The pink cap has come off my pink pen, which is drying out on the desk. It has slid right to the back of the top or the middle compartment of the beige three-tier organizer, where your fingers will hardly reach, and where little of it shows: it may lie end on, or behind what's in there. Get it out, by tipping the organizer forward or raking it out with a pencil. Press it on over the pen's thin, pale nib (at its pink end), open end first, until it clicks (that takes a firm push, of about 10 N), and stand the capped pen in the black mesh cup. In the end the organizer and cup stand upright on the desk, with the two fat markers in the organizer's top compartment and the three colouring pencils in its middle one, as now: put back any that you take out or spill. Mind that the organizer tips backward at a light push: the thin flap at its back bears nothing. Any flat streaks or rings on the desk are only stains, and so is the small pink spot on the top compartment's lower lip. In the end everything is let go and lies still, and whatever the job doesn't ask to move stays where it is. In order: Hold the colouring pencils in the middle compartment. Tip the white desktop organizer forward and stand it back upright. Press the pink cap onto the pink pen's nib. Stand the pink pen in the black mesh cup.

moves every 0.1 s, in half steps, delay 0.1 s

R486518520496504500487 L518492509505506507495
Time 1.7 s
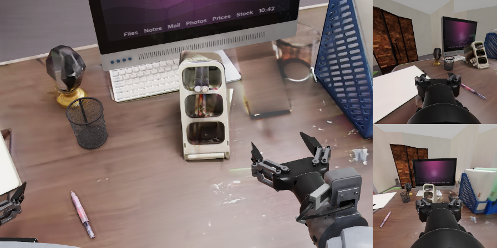C549 R526667387478527594597500523090e535676233 L394702392518528594598501481090e366681232

R470534539489510499487 L536486518509512513495
R455536547489510499491e540508549 L545482522511516514500e450508538
R465518530494504499500e549484527 L529488514507510508500e455502527
R466526528492502498486 L529490514507510508494
R466534541490508497486 L539488517510514512494
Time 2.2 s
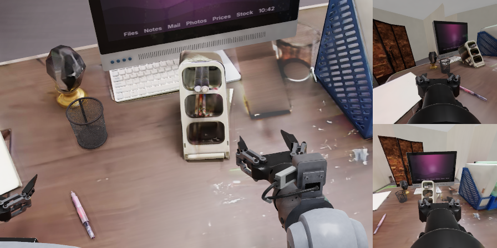C549 R521675395486535593599501515076e541677241 L401699396524523594596512473085e359682237

R456538548489508499491e559492574 L545484522511516514500
R469526527493504501500e557478548 L529492514505510509500
R471528528492504498486 L530490512506510510494
R469538540488510496486 L539486517509514513494
R458538548489510499491e533504601 L545482522511516514500
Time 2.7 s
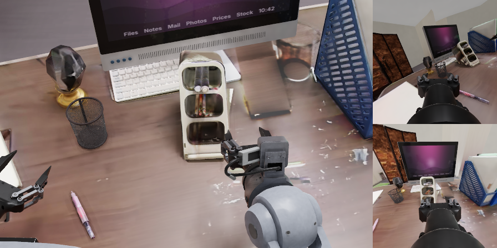C549 R514683405494542590600501507057e550678256 L410695400532519593590524464077e355685245

R470524530494504499500e533488565 L527488513507510508500
R470524530494502499486 L530490512507510508494
R465534539489508499486 L540488518509514513494
R455538547488510501490e487520598 L545482522513516515500
R470522530494504499500e508494564 L527490513507510508500
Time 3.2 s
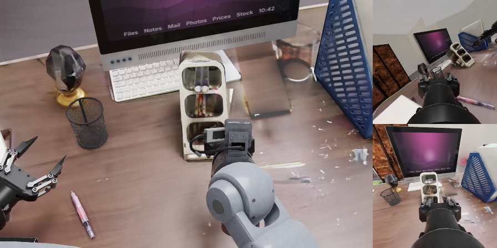C549 R505691415501550587600500499039e552681276 L419691405541515590582537457070e351687254

R463514526 L527492513505510509494
R452516530 L539486517509514513494
R436520535497502501500e468518569 L544480524513516515500
R463512522e498494553 L527492513506510510500
R487502509 L534488517508512511494
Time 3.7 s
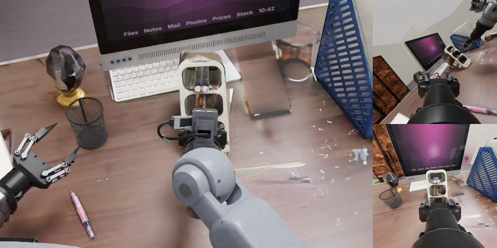C549 R494695422503552585600500497037e549683291 L427687409549512586573549452064e348689265

L553482524513518518494
Re530470515 L539482521511514514500
Re539460519 L541484520511514514493
L554480527513520520494
L539482521509514513500
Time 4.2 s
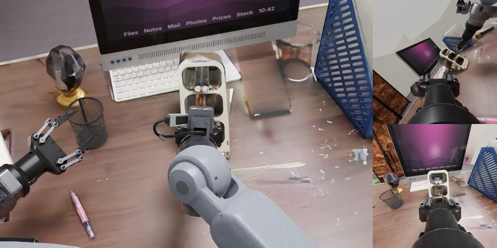C549 R493695423503552585600500497037e554678295 L439683414558512580558563448055e346690278

Re533462519 L538482523512514512493
Re541450525 L555484525515520519494
R504500500 L538484523511512514500
L539484521511512514494
Re525464517 L555482525513520520494
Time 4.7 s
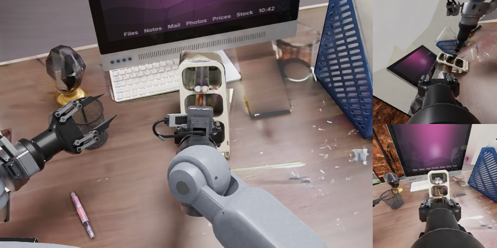C549 R493695423503552585600500497037e557674298 L449679419567512573542575449047e346690294

Re531458520 L539482521509514513500
R506498501 L538480523512514512493
L555482525513520518494
L539482524511512514500
Re520470514 L537484520509512513494
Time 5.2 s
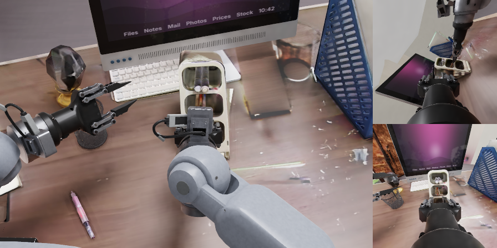C549 R493695423503552585600500497037e560670300 L461674425576515564523585453038e348687310

Re520470514 L544488519511516514494
L539480524512514512500
L522494513505506509500
L520494510504506506494
L522494509505508507494
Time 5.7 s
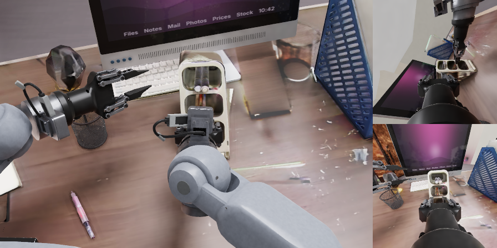C549 R493695423503552585600500497037e562666301 L469670429580518557510590458031e351684321

Re513478511 L519492512505506507500
Re513478511 L516494508504506506500
L516496508502506505500
L513496509503504504500
L513496506504504504500
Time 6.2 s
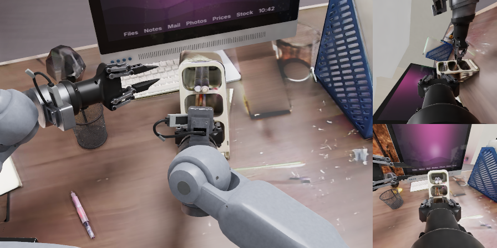C549 R493695423503552585600500497037e563664303 L474669431582520554503592461027e353681327

L513498504504504506500
L512496504
L508498502
Re506490505
Re504490504
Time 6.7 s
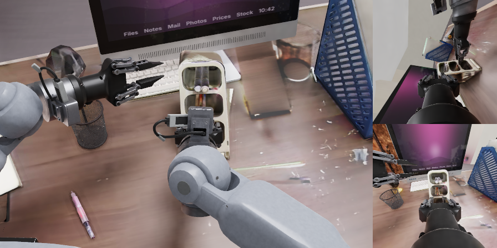C549 R493695423503552585600500497037e564664303 L476668432582521552499593463027e354680330

hold
hold
hold
R500508518
R500514536
R500518545
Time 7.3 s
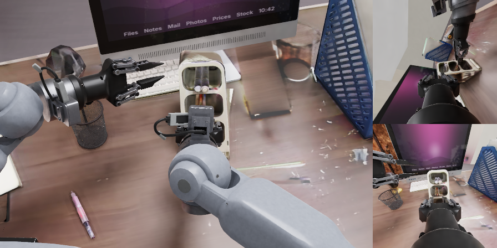C549 R494696425503552585600500497037e563663304 L476668432582521552499593463027e354680330

R502518546
R502520541
R502516537
R500512527
R500512518
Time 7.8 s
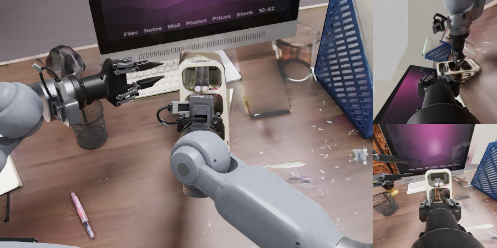C549 R494700435503552585600500496037e560665309 L476668432582522552499593463027e354680330

R498514513
R498510508
R496504503500500500464e503492508
R496502500500500500464e503490508
R500502500498500499476
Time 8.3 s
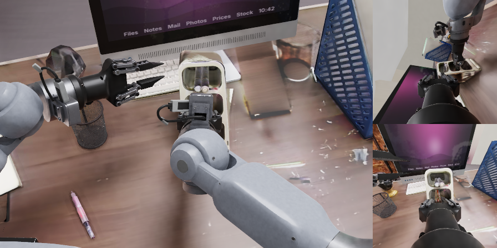C549 R494702437503552585600500497024e559666311 L476668432582522552499593463027e354680330

R501502498500500500478
R501502498500500500478
R501502498500500500478
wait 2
R500490491
R499478484
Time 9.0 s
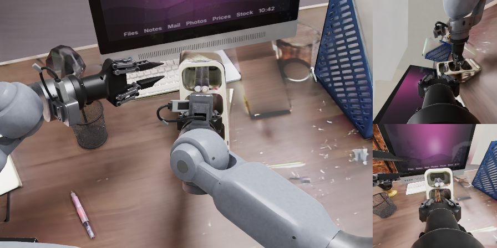C549 R494702437503552585600500496024e559665311 L476668432582522552499593463027e354680330

R496480489
R496488498
R500496500
hold
R502496501
hold
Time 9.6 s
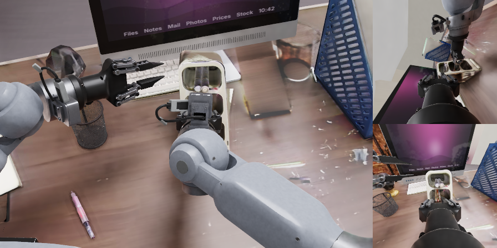C549 R494700435503552585600500497024e561664310 L476668432582522552499593463027e354680330

hold
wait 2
R498488472
R498476445
R493470434
R493480461
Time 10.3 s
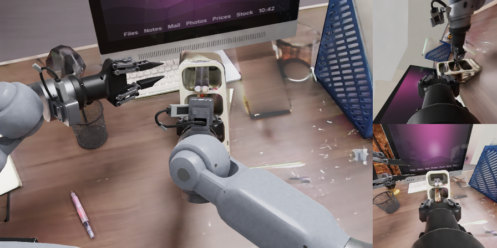C549 R494697428504552585600500496024e563662307 L476668432582522552499593463027e354680330

R494480459
R499474444
R495470433
R493480461
R495480460
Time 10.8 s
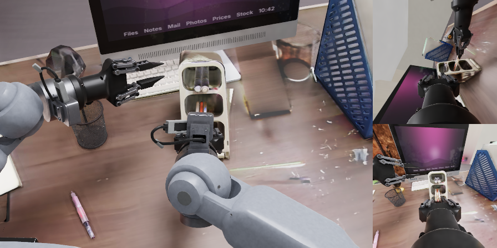C549 R493691415503552585600500496024e568658301 L476668432582522552499593463027e355680330

R498474445499498502490
R494472439
R502474459496494507490e526460461 L524506514
R507480472492490516490 L550512529500502500500
R518478487494492513490 L555512529
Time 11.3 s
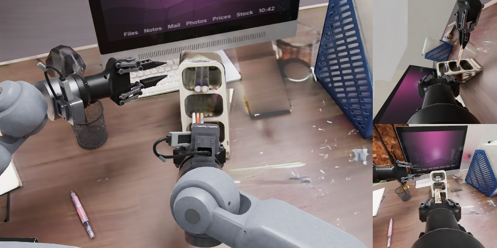C549 R493686403497555583600505500024e573650293 L479669434583522552499593463027e357680332

R518480491493488514490 L550514534
R518482491490486520490 L556516536
R528484498491492513490 L550512529
R526484497490488515490 L539510526
R526482493487482522490 L531510528e519480529
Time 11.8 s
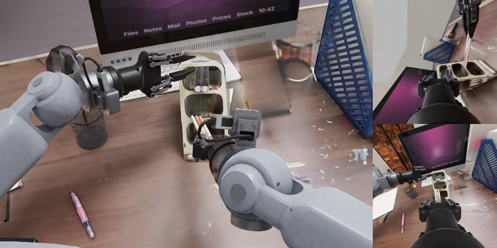C549 R495682400478560577597521511024e580627282 L493672442583522551499593463027e369679339

R540480495487484522490 L531512527e516476530
R538480496486484524490 L529514528
R538482494484484523490 L519508516500500500473
R539482497485486522490 L504502506500500500473
R528488503494494513490 L497498501500500500485e487486509
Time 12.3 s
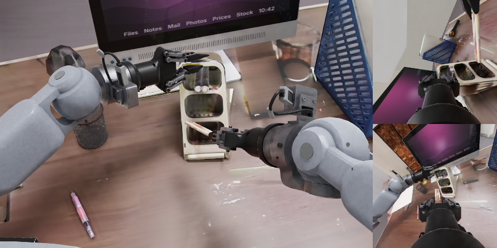C549 R500676396450562561586546523024e580606274 L499675447583522551498593463009e374676345

R525488503494494513490 L499496502e483484512
R516488495489488517490 L499496502
R527488504493492514490 L499496502
R515492505496496507490e501494507 L497496501
R513494502496496507490e500494509
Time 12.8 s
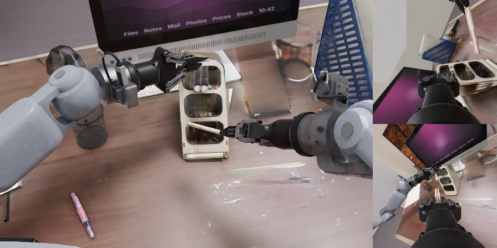C549 R505673395438559552577558526024e580605273 L499675447583522551498593463004e372674346

R511492496495492511490 Le484484510
R518494500493492510490 Le483482512
R515490501495494511490
R513492502496496509490e502508510
R508498502
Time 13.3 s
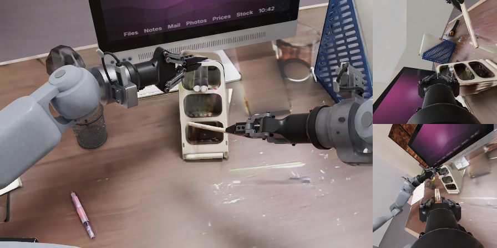C549 R507671393429555544570566528024e581607275 L499675447583522551498593463004e371672347

R504500502
hold
hold
hold
hold
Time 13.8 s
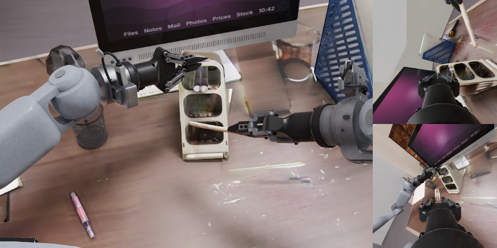C549 R508671394429555544569567528024e581607276 L499675447583522551498593463004e370672347

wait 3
L500486473516500499497
L500472446530500499497
L504484446521502499497
L504488442521504499497
L498482437530500499497
L499492448522500500497
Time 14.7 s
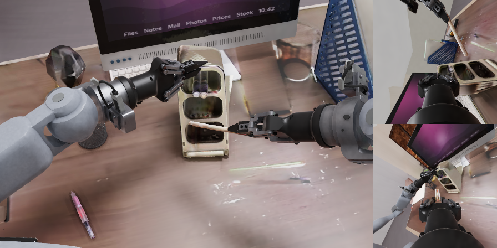C549 R508671394429555544569567528024e581607276 L498669437583509555499599484004e364675342

Re497474510 L504494442522502500497
Re496464512 L501490436530502499497
L502498445521502499497
R498506486 L502504443521502499497
R496508471e481406511 L497500434530500499497
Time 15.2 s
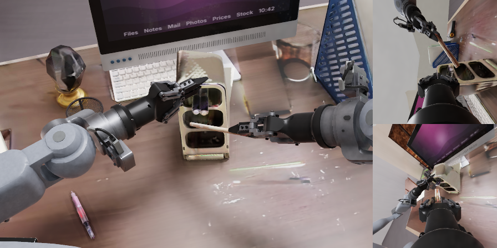C549 R508671393429555544569567528024e580602277 L498666423583496555500600507004e358679335

R496508471e479406516 L500508446521500499497
R494520463 L503510448521502499497
R491522460 L499506448525500499497
R490518462 L499514448520500501497
R493508479e485456517 L500510469511500501497
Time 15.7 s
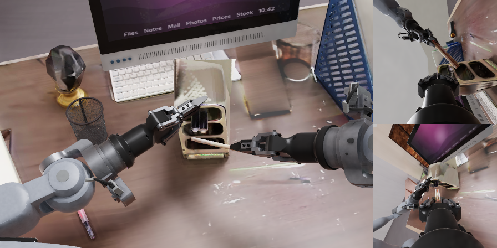C549 R508674385429555544569567527024e576587276 L498666409583483553501595530004e354681329

R493508483e485460522 L501506476511500501497
R491512482 L499506475513500500497
R489514481 L500512473510500498497
R490510484 L499512479509498500497
R492506489 L499510484506498501497
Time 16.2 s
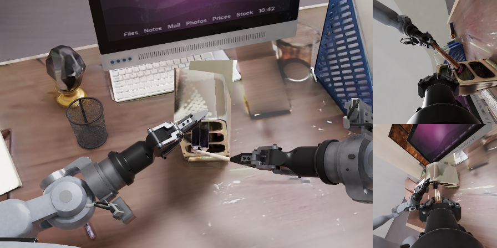C549 R508677381429555544569567527024e574582277 L498668402583477550501592540004e353682326

R492506489 L500508487506500501497
R492504489 L501506485507500499497
R492504489 L498508486507500499497
R493504492 L499510488
R493502496 L500506496
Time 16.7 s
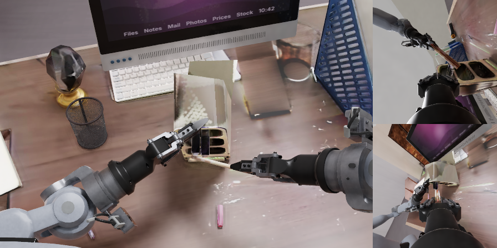C549 R508679378429555544569567527024e574581276 L498669399583474549502589545004e353683324

R492500498 L499504497
R491498500
R491498500
R493498501
R494498499
R496500500
hold
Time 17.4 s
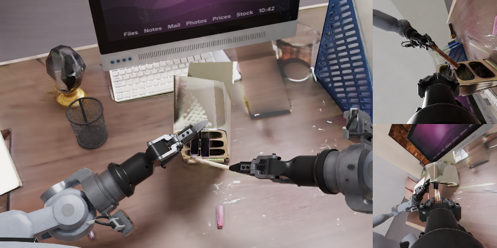C549 R508679378429555544569567528024e573580277 L498669398583474549502589545004e352683324

hold
hold
hold
hold
R499486520 L501492530488500501497
R501474538 L502486559472500502497
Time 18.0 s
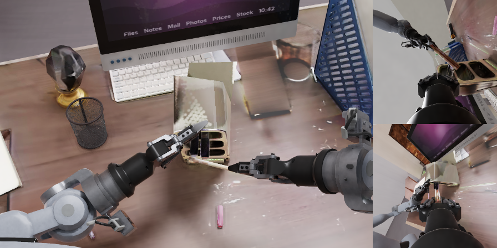C549 R507678378429555543569567528024e573580278 L498669399583475549502590543004e353683324

R502480532 L500484549479500501497
R503484535 L500488549479500501497
R503482544 L505492563470500501497
R503482535e501500525 L502490550481498502497
R504488533e496488531 L500494549481500502497
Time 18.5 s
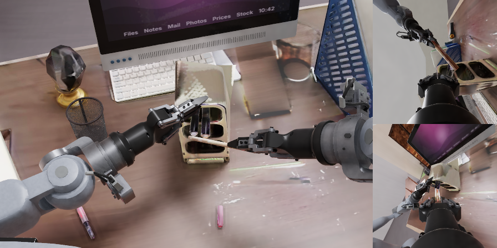C549 R507673388429555543569567528024e575584280 L498667412583488554500598522004e355681330

R504492538 L502498563469500500497
R503492530 L501496552480498499497
R494506517507508490490e488472510 L502500550482500500497
R484520510512516479490e481458497 L505508563470502501497
R480516495506510483490 L499502551479500501497
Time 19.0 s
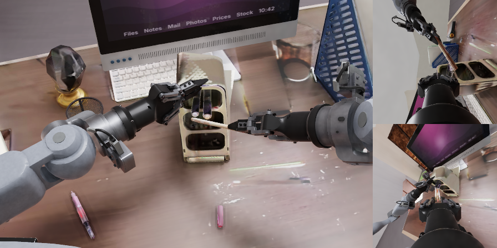C549 R508672396434557549574562527024e574581285 L499668425583500555500600499004e359679335

R476512495507510486490 L499506551479498501497
R480516508513516478490 L503516562470500501497
R475512497507508486490 L501508547479500501497
R475512497507508486490 L498514550479500501497
R482516509514516476490 L504524560469500500497
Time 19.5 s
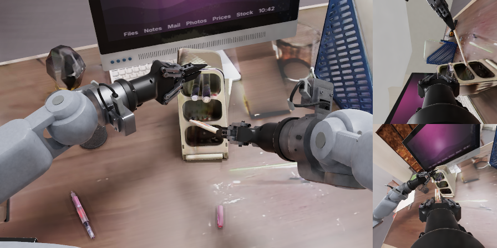C549 R504676397450561561585547523024e572577284 L499671438583513554499598478004e365675342

R473512496507510486490 L501516547479498501497
R470514494507510486490 L498508530489500499497
R479518507514518476490 L500508522489502499497
R462522499515516474490e503528571 L501504516493500501521
R460522500514516476490e487516603 L501500507497500501521
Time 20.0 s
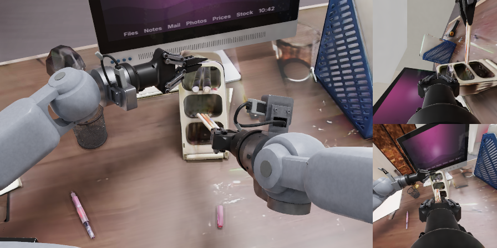C549 R501679400475561575596525512024e571578293 L499674447583521551499593464005e370672347

R461522503512516477490 L502500501500500500516e491488509
R461526503512514475490 L501506498e489486508
R468526511510510480490 L474504480
R475530514504506487490e458532593 L452494465
R487522527506508487490e472546571 L440488459
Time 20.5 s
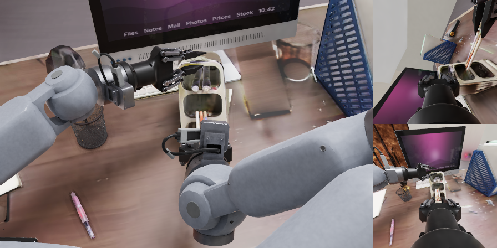C549 R494684403498554584600504499024e560579325 L496673445583521552499593464023e366671347

R492514516504504493490 L468492471
R493516532 L468494471
R504524555e507540512 L456492463
R507530568e510550516 L442490460
R508518546 L466494470
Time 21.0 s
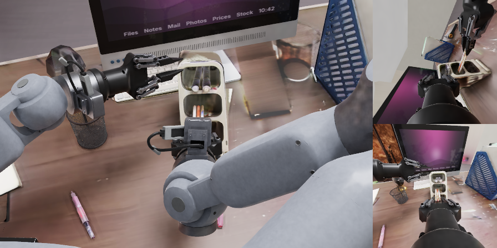C549 R492690412502553585600500498024e557588335 L484669437583521552499593464023e355672341

R506518546 L489502486472494484505
R504526555 L500506496450490471505
R507526557e496534518 L501506498452490472500
R506520546e502532510 L499506502462490477500
R506516537 L500506500464490478500
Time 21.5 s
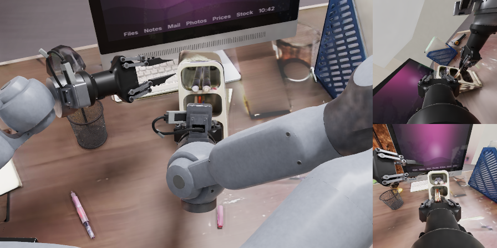C549 R493696425503553585600500497024e556595339 L481668434583521551518578439027e354675336

R506514529 L502508496465492480500
R504514524 L502506496472494484500
R502512519 L503504499478496487500
R504510515 L504506497478496489500
R502508514 L501506498482496491500
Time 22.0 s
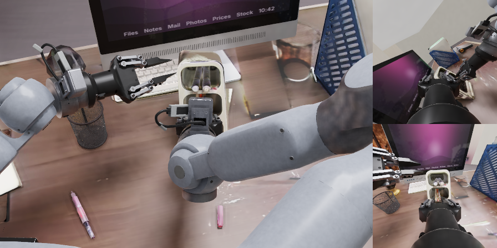C549 R494699431503552585600500497024e555598341 L481668435583521551533556424027e358680333

R503508513 L502506496483496489500
R502508514e502516501 L504506497483496489500e518514491
R503508513e504516502 L504504497484498492500
R505504507500502500514 L504504497452490472500
R504500502500502500513 L501504498419480451500
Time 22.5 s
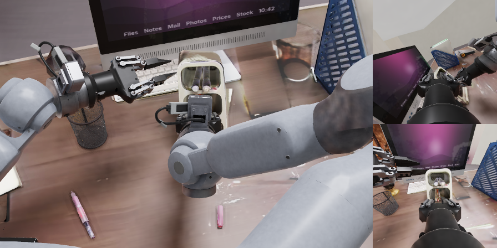C549 R493701434503552585600500497024e554600342 L481668434583522551542536417027e362683331

R503500499500500500511 L503506499409476444500
L500502500409476444500e512506495
L500500500449488468500e465484516
L496514500475496492500e463482517
L504514497
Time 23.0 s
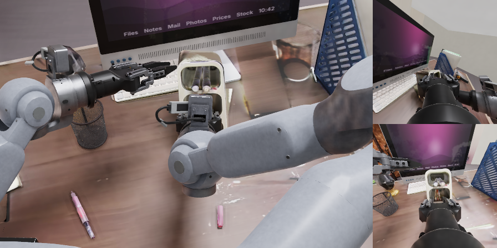C549 R493700435503552585600500497036e554601342 L480667435583521551555464424027e372689327

L507508495
L504508497
L504506497
L504506497
L501506498
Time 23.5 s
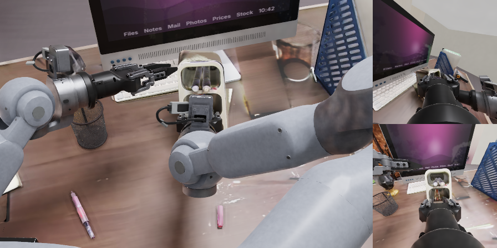C549 R494701435503552585600500497036e555601342 L481668434584522551555464425027e370688328

L500504500
hold
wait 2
R499486475 L482512482493492501500
R497474447 L463524466487484503500
R495468433 L460528451486486506500e434492472
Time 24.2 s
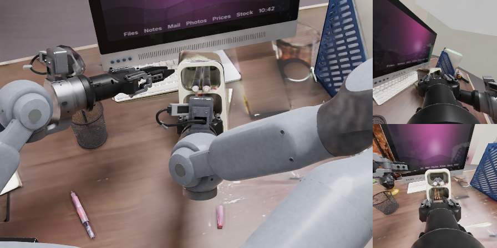C549 R494699431503552585600499497036e556600340 L478670433581524554559461429027e367688327

R495478455 L477516462491492505500e445486489
R502496454497500501500 L472514466491490505500
R510508443496502500500 L463522457485484504500
R511514432493500501500e530512466 L455522451485482504500
R510514434493500501500e532516462 L455522451487484505505e467500463
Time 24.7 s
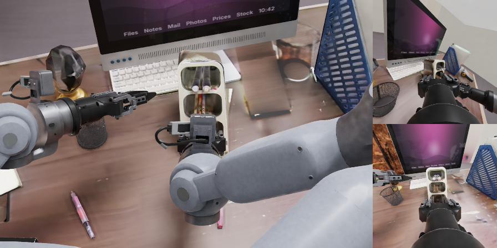C549 R495697417503554584600499497036e560598334 L468677423572536560569456443027e356688319

R514518431493502501500 L457524452484484505505e469498469
R509518433493500501500 L461524456484484505500
R510522434493500501500 L467522459486484506500
R511526436493500501500 L465524463483482507500e480494490
R511528441493500501500 L472518466484486505500e471482506
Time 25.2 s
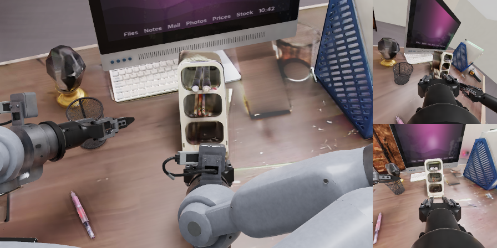C549 R498702400503559581600500497036e567601326 L456685413558550564580453463032e352689312

R511532441493500501500e520524472 L469518472487486509500
R513538437493500501500e520528472 L471522472486484511500
R514540440491502500500 L478520471485486508500e487484518
R513538442491502500500 L479520474483486507500e476474531
R511538441493500501500 L472522480486486511500
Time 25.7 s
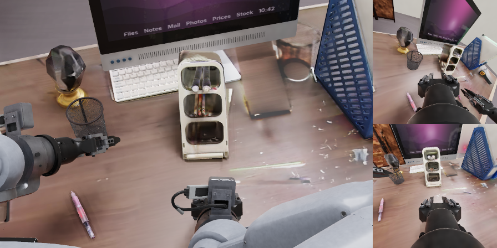C549 R501710385502564577600500497036e571605320 L448692405544564563588456483032e349686314

R511540441493502501500e515530474 L479520479487488509500
R509524464e513526478 L477526475481484511500e501482538
R504508488 L470530474477480515500e481450571
L467532477477480520500
L467532481477480520500
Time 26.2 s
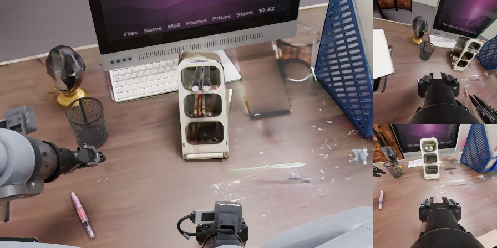C549 R503716377503567575600500497036e573610316 L441700398527580554593465506032e346676326

L455532487480480523500e463314624
L457532488480480523500e496340598
L461530489481482520500
Re505508489 L470524492485484517500
Re506510487 L478522489487488513500e523434538
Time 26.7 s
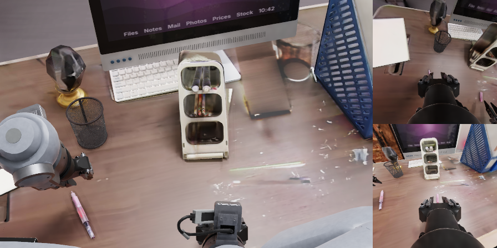C549 R502716377502567575600500497036e573610316 L431709392503592538595485529032e340641351

L489510499494494508500
L491508500496494504500
L493510492493494505500e513466515
L492510494493494505500e515458519
L493508501496494504500
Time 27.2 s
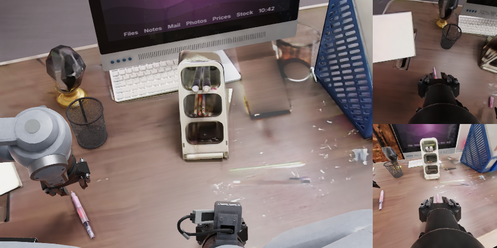C549 R502716377502567575600500497036e574611315 L427713390494595530593494536032e344631357

L492510498494494504500
L494510495493494505500e515474514
L496508496494496504500e517468515
L499502502
hold
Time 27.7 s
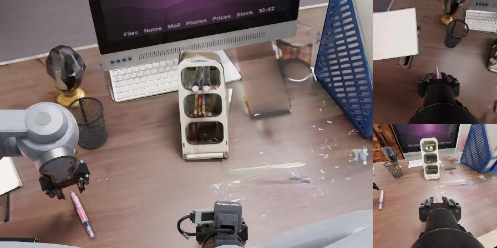C549 R503716377502567575600500497036e574611315 L425715388489596524591500541032e347625359

hold
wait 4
R499518506500502500495 L504520502
R500536513500504500495 L505542503
R500540513498502499494 L500548500
R502538510 L498542499
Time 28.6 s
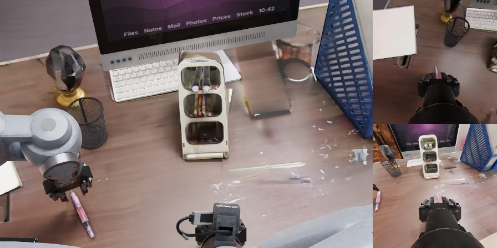C549 R503720378504567574600500495032e572613319 L426720389490596525591499541032e348626360

R499528506e496526507 L497532501499498502496e511502505
R498522504e499524502 L498526499e511498505
R499512502500500500471 L497512501502500501469
R499504502502500501472 L497504501500500500471
R498502499500500500483 L499504497499500502483
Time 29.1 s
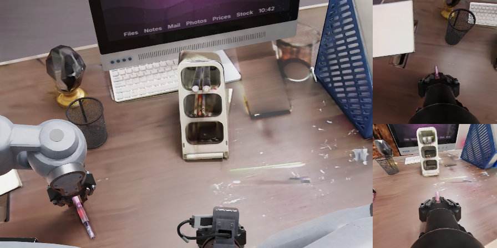C549 R503725380504567574600500495015e571617322 L426726390489596525591500541015e349628361

R498502499500500500490 L498502499500500500489
R498502499500500500490 L498502499500500500489
R499502497500500500490 L496504498498500499489
L496502498
hold
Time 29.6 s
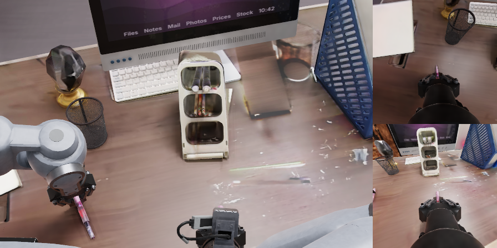C549 R503725380504566575600500494012e571617322 L426726390489596525591500541012e349627361

R498474499 L498476499
R498448499 L498450499
R491446513493486496490 L510448512508516502490
R482460522486472493490 L518464518514530503490
R483458534487470491490 L519476512514536503490
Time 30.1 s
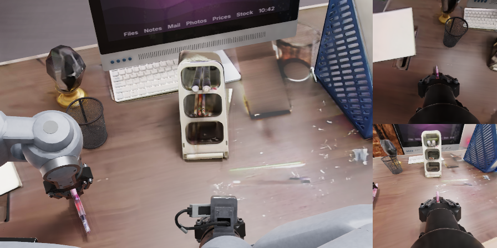C549 R501719380500571571600497503012e574611316 L426719390489595528594500535012e348624361

R486458533487470491490 L521476512514536503490
R487458536487470491490e506468470 L518476513516536504490e503456504
R489460537487472491490 L518478513516536504490e503450504
R485458539487472491490 L516476512515536505490
R485460539487470489490 L519476512515536505490
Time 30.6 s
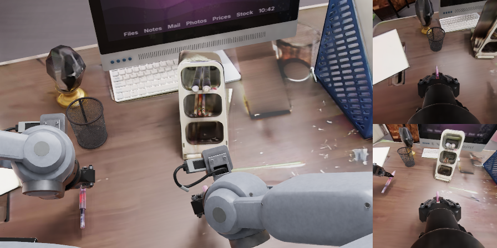C549 R496711385488582556594492532012e575601309 L431714394498590543600501503012e348616361

R485460539487468489490 L518476513515534505490
R486462538487470491490 L516478512515532505490
R485460539486470493490 L518478513517532506490e503462499
R485462539487468494490e452426543 L517478511516532508490e504462500
R486462542489468495490e446420542 L517476511518534509490
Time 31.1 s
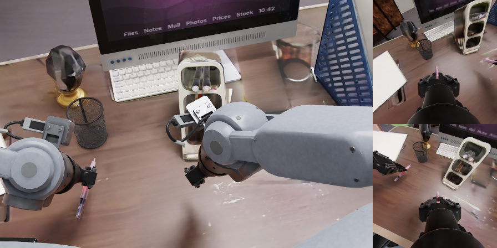C549 R490704391479591536579494561012e569589317 L435709398508583555596508473012e348609361

R493466537489468495490 L519478512520532510490
R491466536490468497490 L517480511519530512490
R487466536491468500490e440444540 L521478508519530512490
R483464539491468500490e428438542 L520478510520530510490
R490466538491466500490 L520480510521530512490
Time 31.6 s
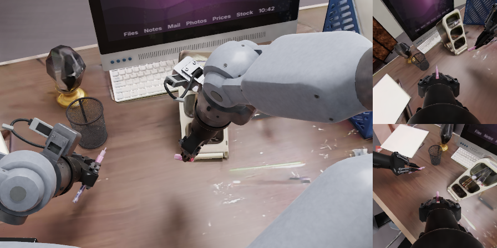C549 R485696397471594517556502583012e555575327 L440703401518574565584524451012e349604361

R489468537491466505490 L518480509522528513490
R485470535491468505490e437478542 L521478508522528513490e504492500
R482470536491466505490e432482547 L518480509521528512490e501494498
R487470536492466503490 L518482509521528512490
R487472536491468505490 L515482510522526513490
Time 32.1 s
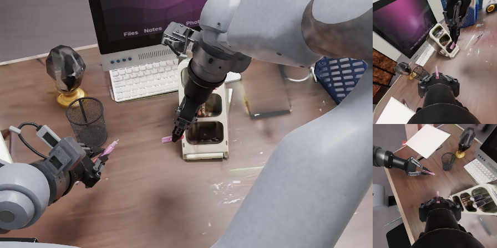C549 R480688403465594496525513596012e540569338 L445698405528562573565544438012e351601361

R483472534491468505490 L516482508521526512490
R491482527496480503490 L509488504513516509490
R491486522496486503490 L508488506510512507490
R488486514494482504490 L515486505513514506490
R485488517496482503490 L513486506513512506490
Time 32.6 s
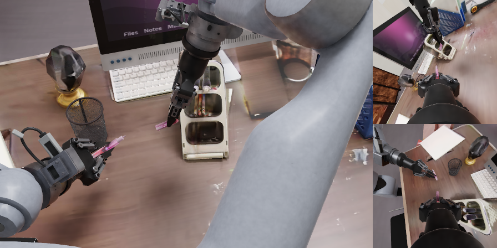C549 R477683408464591481503521598012e530572347 L448695406536554576549558435012e353597361

R491490513499490502490 L509492504506508505490
R491496509 L510490507504506502490e498500499
R489500504500496500490 L513488506e498502499
R487504500 L513488504504502502490
R487504500 L516488504
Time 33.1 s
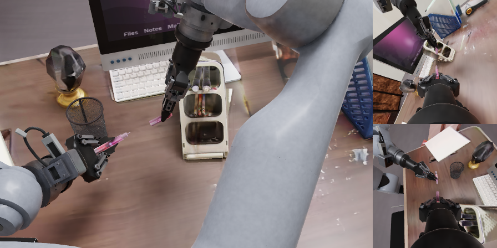C549 R474682410465591477496523597012e526575351 L450693407539551577544563436012e354596361

R489502499500498500490 L514490503
R493500501 L508492502
L505494503
L504494502
L504494502
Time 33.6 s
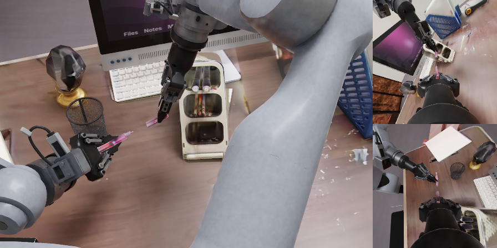C549 R473682410465591477495523597012e525575352 L452692408539551577543564436012e355596362

L504494500
L504496500
hold
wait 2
L504496502
L510494503
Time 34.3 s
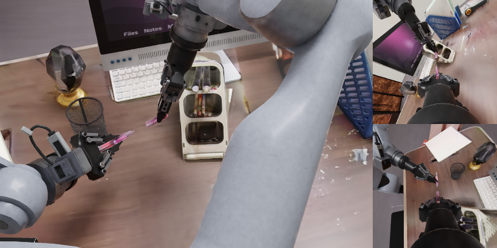C549 R472682410465591477495523597012e525575352 L453692408539551577543564436012e355596362

L514492503
L514492503
L513492504
L513492504
L513492504
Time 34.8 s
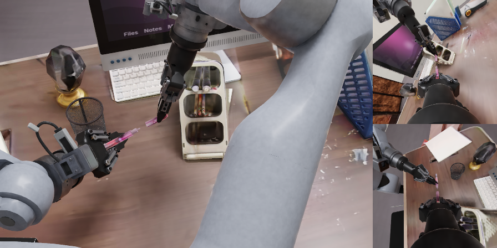C549 R472682410465591477495523597012e525575352 L456690408539551577543564436012e358595363

L513492504
L509494504
L510494503
L512494504
L513494504
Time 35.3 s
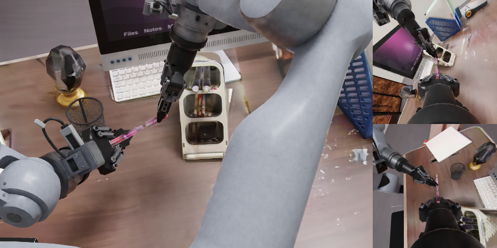C549 R472682410465591476495523597012e525575352 L459689409539551577543564436012e359595364

L513494504e501506503
L512494504e501508503
L513494502
L513494502
L514492503
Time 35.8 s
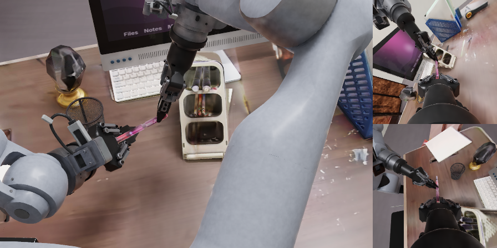C549 R472682410465591477495523597012e525575352 L462687409539551577543564436012e361595364

L510496503
L510496503
L513494502
L516490504
L519488503
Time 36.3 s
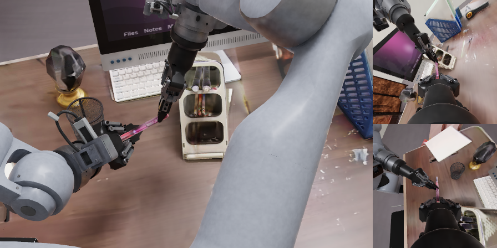C549 R473682410465591477495523597012e525575352 L463687410538551577543564436012e363595365

L523486503
R495498497 L525482503
R493498496 L528480503
R493498496 L528480503502504496490e504506502
R491498496 L526480502504504496490e501508503
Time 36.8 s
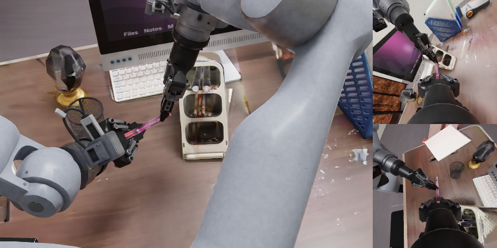C549 R474682410466591477495522597012e525575352 L465686410537553577542564436012e365595365

R487500494 L528478503503504495490
R487500494 L530476502503504495490
R486498493 L535472502503504495490
R484498492 L500500500500500500490
R484498492 L500500500
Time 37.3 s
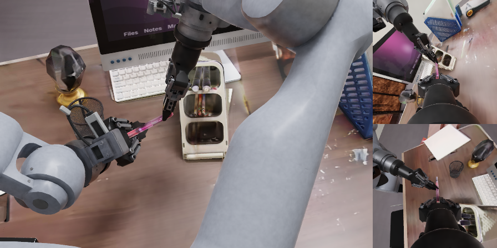C549 R475682411467592478496522597012e525575352 L466687411536553576542564435012e365596366

R484498492 L504498500
R484498492 L507496499
R484498492 L507496499
R486498493 L501500498
R486498493 L496502498
R486498493 L492504498
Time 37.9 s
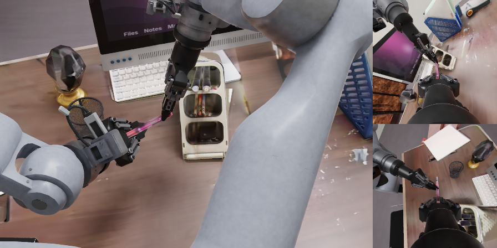C549 R474682411466591478496522597012e525575352 L465687411537553576542564436012e365596366

R488498492 L488506496
R492498494 L488510496
R494500495 L486512497
R497500496 L487512498
L492510498
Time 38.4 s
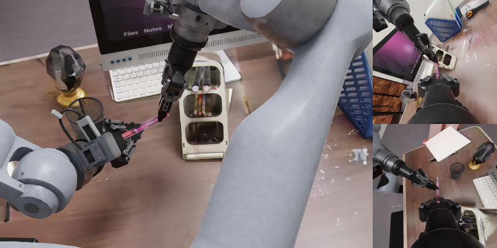C549 R473682410465591477495523597012e525575352 L464687410538552577542564436012e362596365

L494510499
L494510499
L494510499
L493510501
L493510501
L494510499
L494510499
L487512498
L482512496
L478514496
R504500502 L477516497
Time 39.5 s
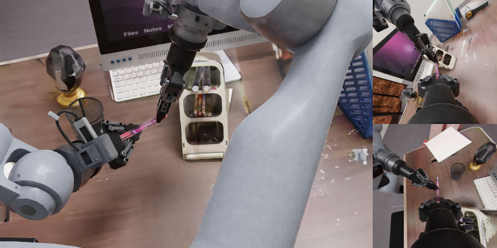C549 R472682409465591476494523597012e525575352 L463686410539551577542564436012e361596365

R504500504 L480516499
R506500505 L482516500
R507500504 L484516501
R506500505 L484516501
R506500505 L484516501
R507500504 L484516501
R506500505 L484516501
R508500506 L484516501
R508500506501500498526 L484516501
R506500505501500498526 L484516501
R506502505503502499520 L486514502
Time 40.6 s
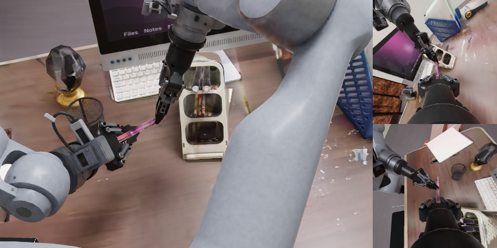C549 R472682409465590475494524597024e525575352 L461688409538552577542564436012e360596364

R504502506503502499505
R504502502
hold
hold
R512474508
R523446512
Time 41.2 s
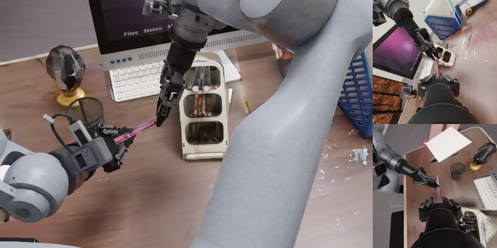C549 R472682409465591476494523597036e525575351 L460689409537553576542564435012e359597364

R526438520
R532446503 L488488512496498489490
R541448485 L474480525494494477490
R541454480 L468478529495492478490
R538458477 L469482527496494480490
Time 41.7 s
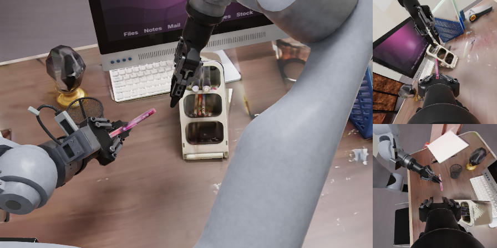C549 R481668410465591477495523597036e528569346 L457686412541551576550557435012e352597361

R541456471 L468480529495494478490
R540456473 L467482531495494478490
R521476484e501476480 L464482542495494473490
R505494494e487484496 L458480553494492468490
L465492539495492482490e458524472
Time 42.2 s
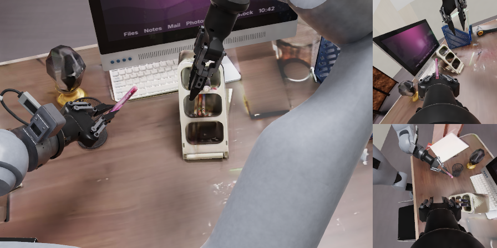C549 R489659404465591477495523597036e533564339 L450681421549544575564540435012e339599353

L472492539495494482490e465528476
L473488549492494471490
R496500498 L468492547496492480490
Re484490501 L474494543497494483490
Re481490502 L478492545494496477490
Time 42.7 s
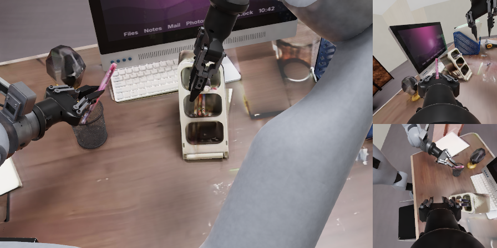C549 R489659404465591477495523597036e532563339 L443678431553537576574523437012e330605347

L468492551495492478490
L481496529499494488490e488520492
L488500521497496492490e492520494
L489498522496498489490
L485496526498498490490
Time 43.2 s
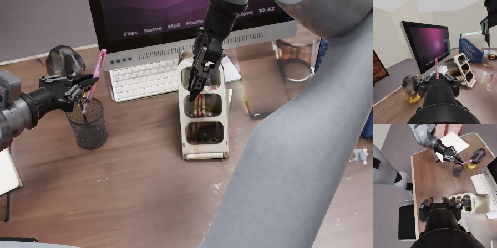C549 R489659404465591477495523597036e530562339 L439677440556532577578510439012e327610345

Re483492503 L488498521497498492490
Re481490502 L489498517497496492490
L493498514499498493490
L494498513499498493490
L490498515498498495490
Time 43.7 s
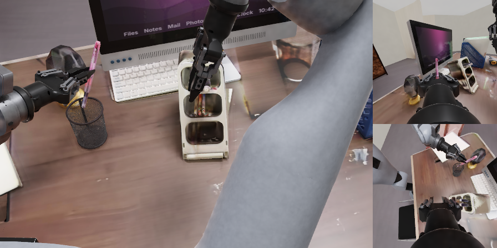C549 R489659404465591477494523597036e528561339 L436676444557529577580503440012e326611344

L494498513498498495490
L494498508
hold
hold
hold
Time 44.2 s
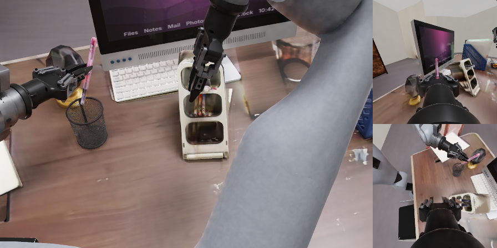C549 R489659404465591477495523597036e528560339 L435676446557528578581500441012e326613344

hold
L499530493
L495558488
L490578484499502502490
L490576484
L490578484e504548500
L494570486500500500490e503548499
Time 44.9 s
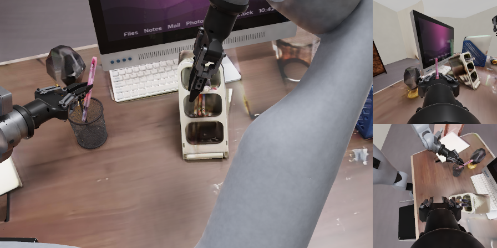C549 R489659404465591477495523597036e528560339 L433690443558527577580500440012e327618345

L493550492
L496538496
L499522497500500500516
L498512499499500502516
L500502500501500503513
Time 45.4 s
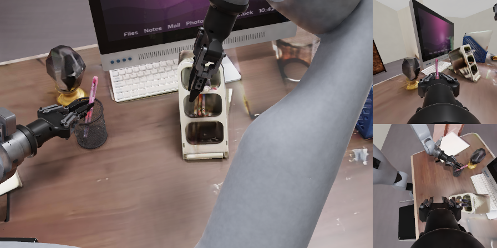C549 R489659404465591477495523597036e528560339 L432700441558526577580500440018e328625345

hold
hold
hold
hold
hold
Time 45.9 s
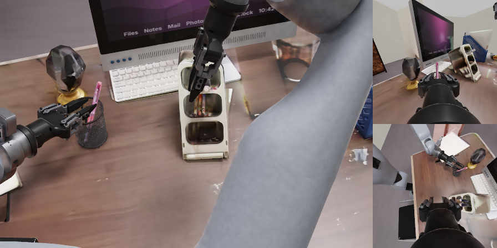C549 R489659404465591477495523597036e528560339 L432700441557527577580501440026e327625344

hold
L484488479
L468474455
L464474455
L467464450
L459450444e444482423
L454440439e441482408
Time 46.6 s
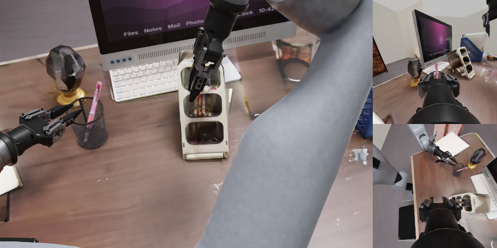C549 R489659404465591477495523597036e528560339 L424693431557527577580501440026e319620335

L460432440
L482456464
L496482489
hold
hold
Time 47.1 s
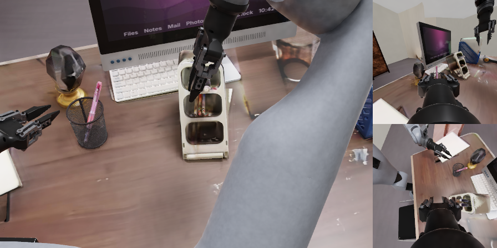C549 R489659404465591477495523597036e528560339 L418683422557527578580501440026e310617320

hold
hold
hold
hold
hold
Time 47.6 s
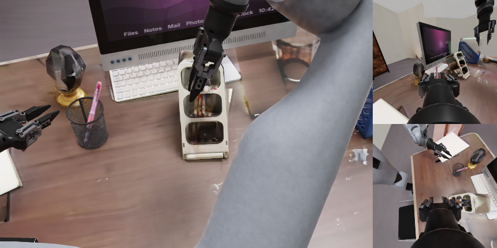C549 R489659404465591477495523597036e528560339 L418683422557527577580501440026e310617320

hold
hold
hold
hold
hold
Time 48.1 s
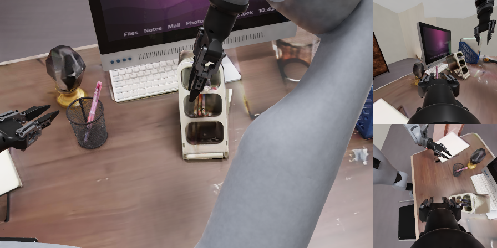C549 R489659404465591477495523597036e528560339 L418683422557527577580501440026e310617320

hold
hold
hold
hold
hold
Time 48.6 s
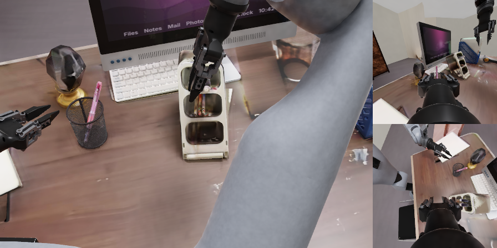C549 R489659404465591477495523597036e528560339 L418683422557527577580501440026e310617320

done
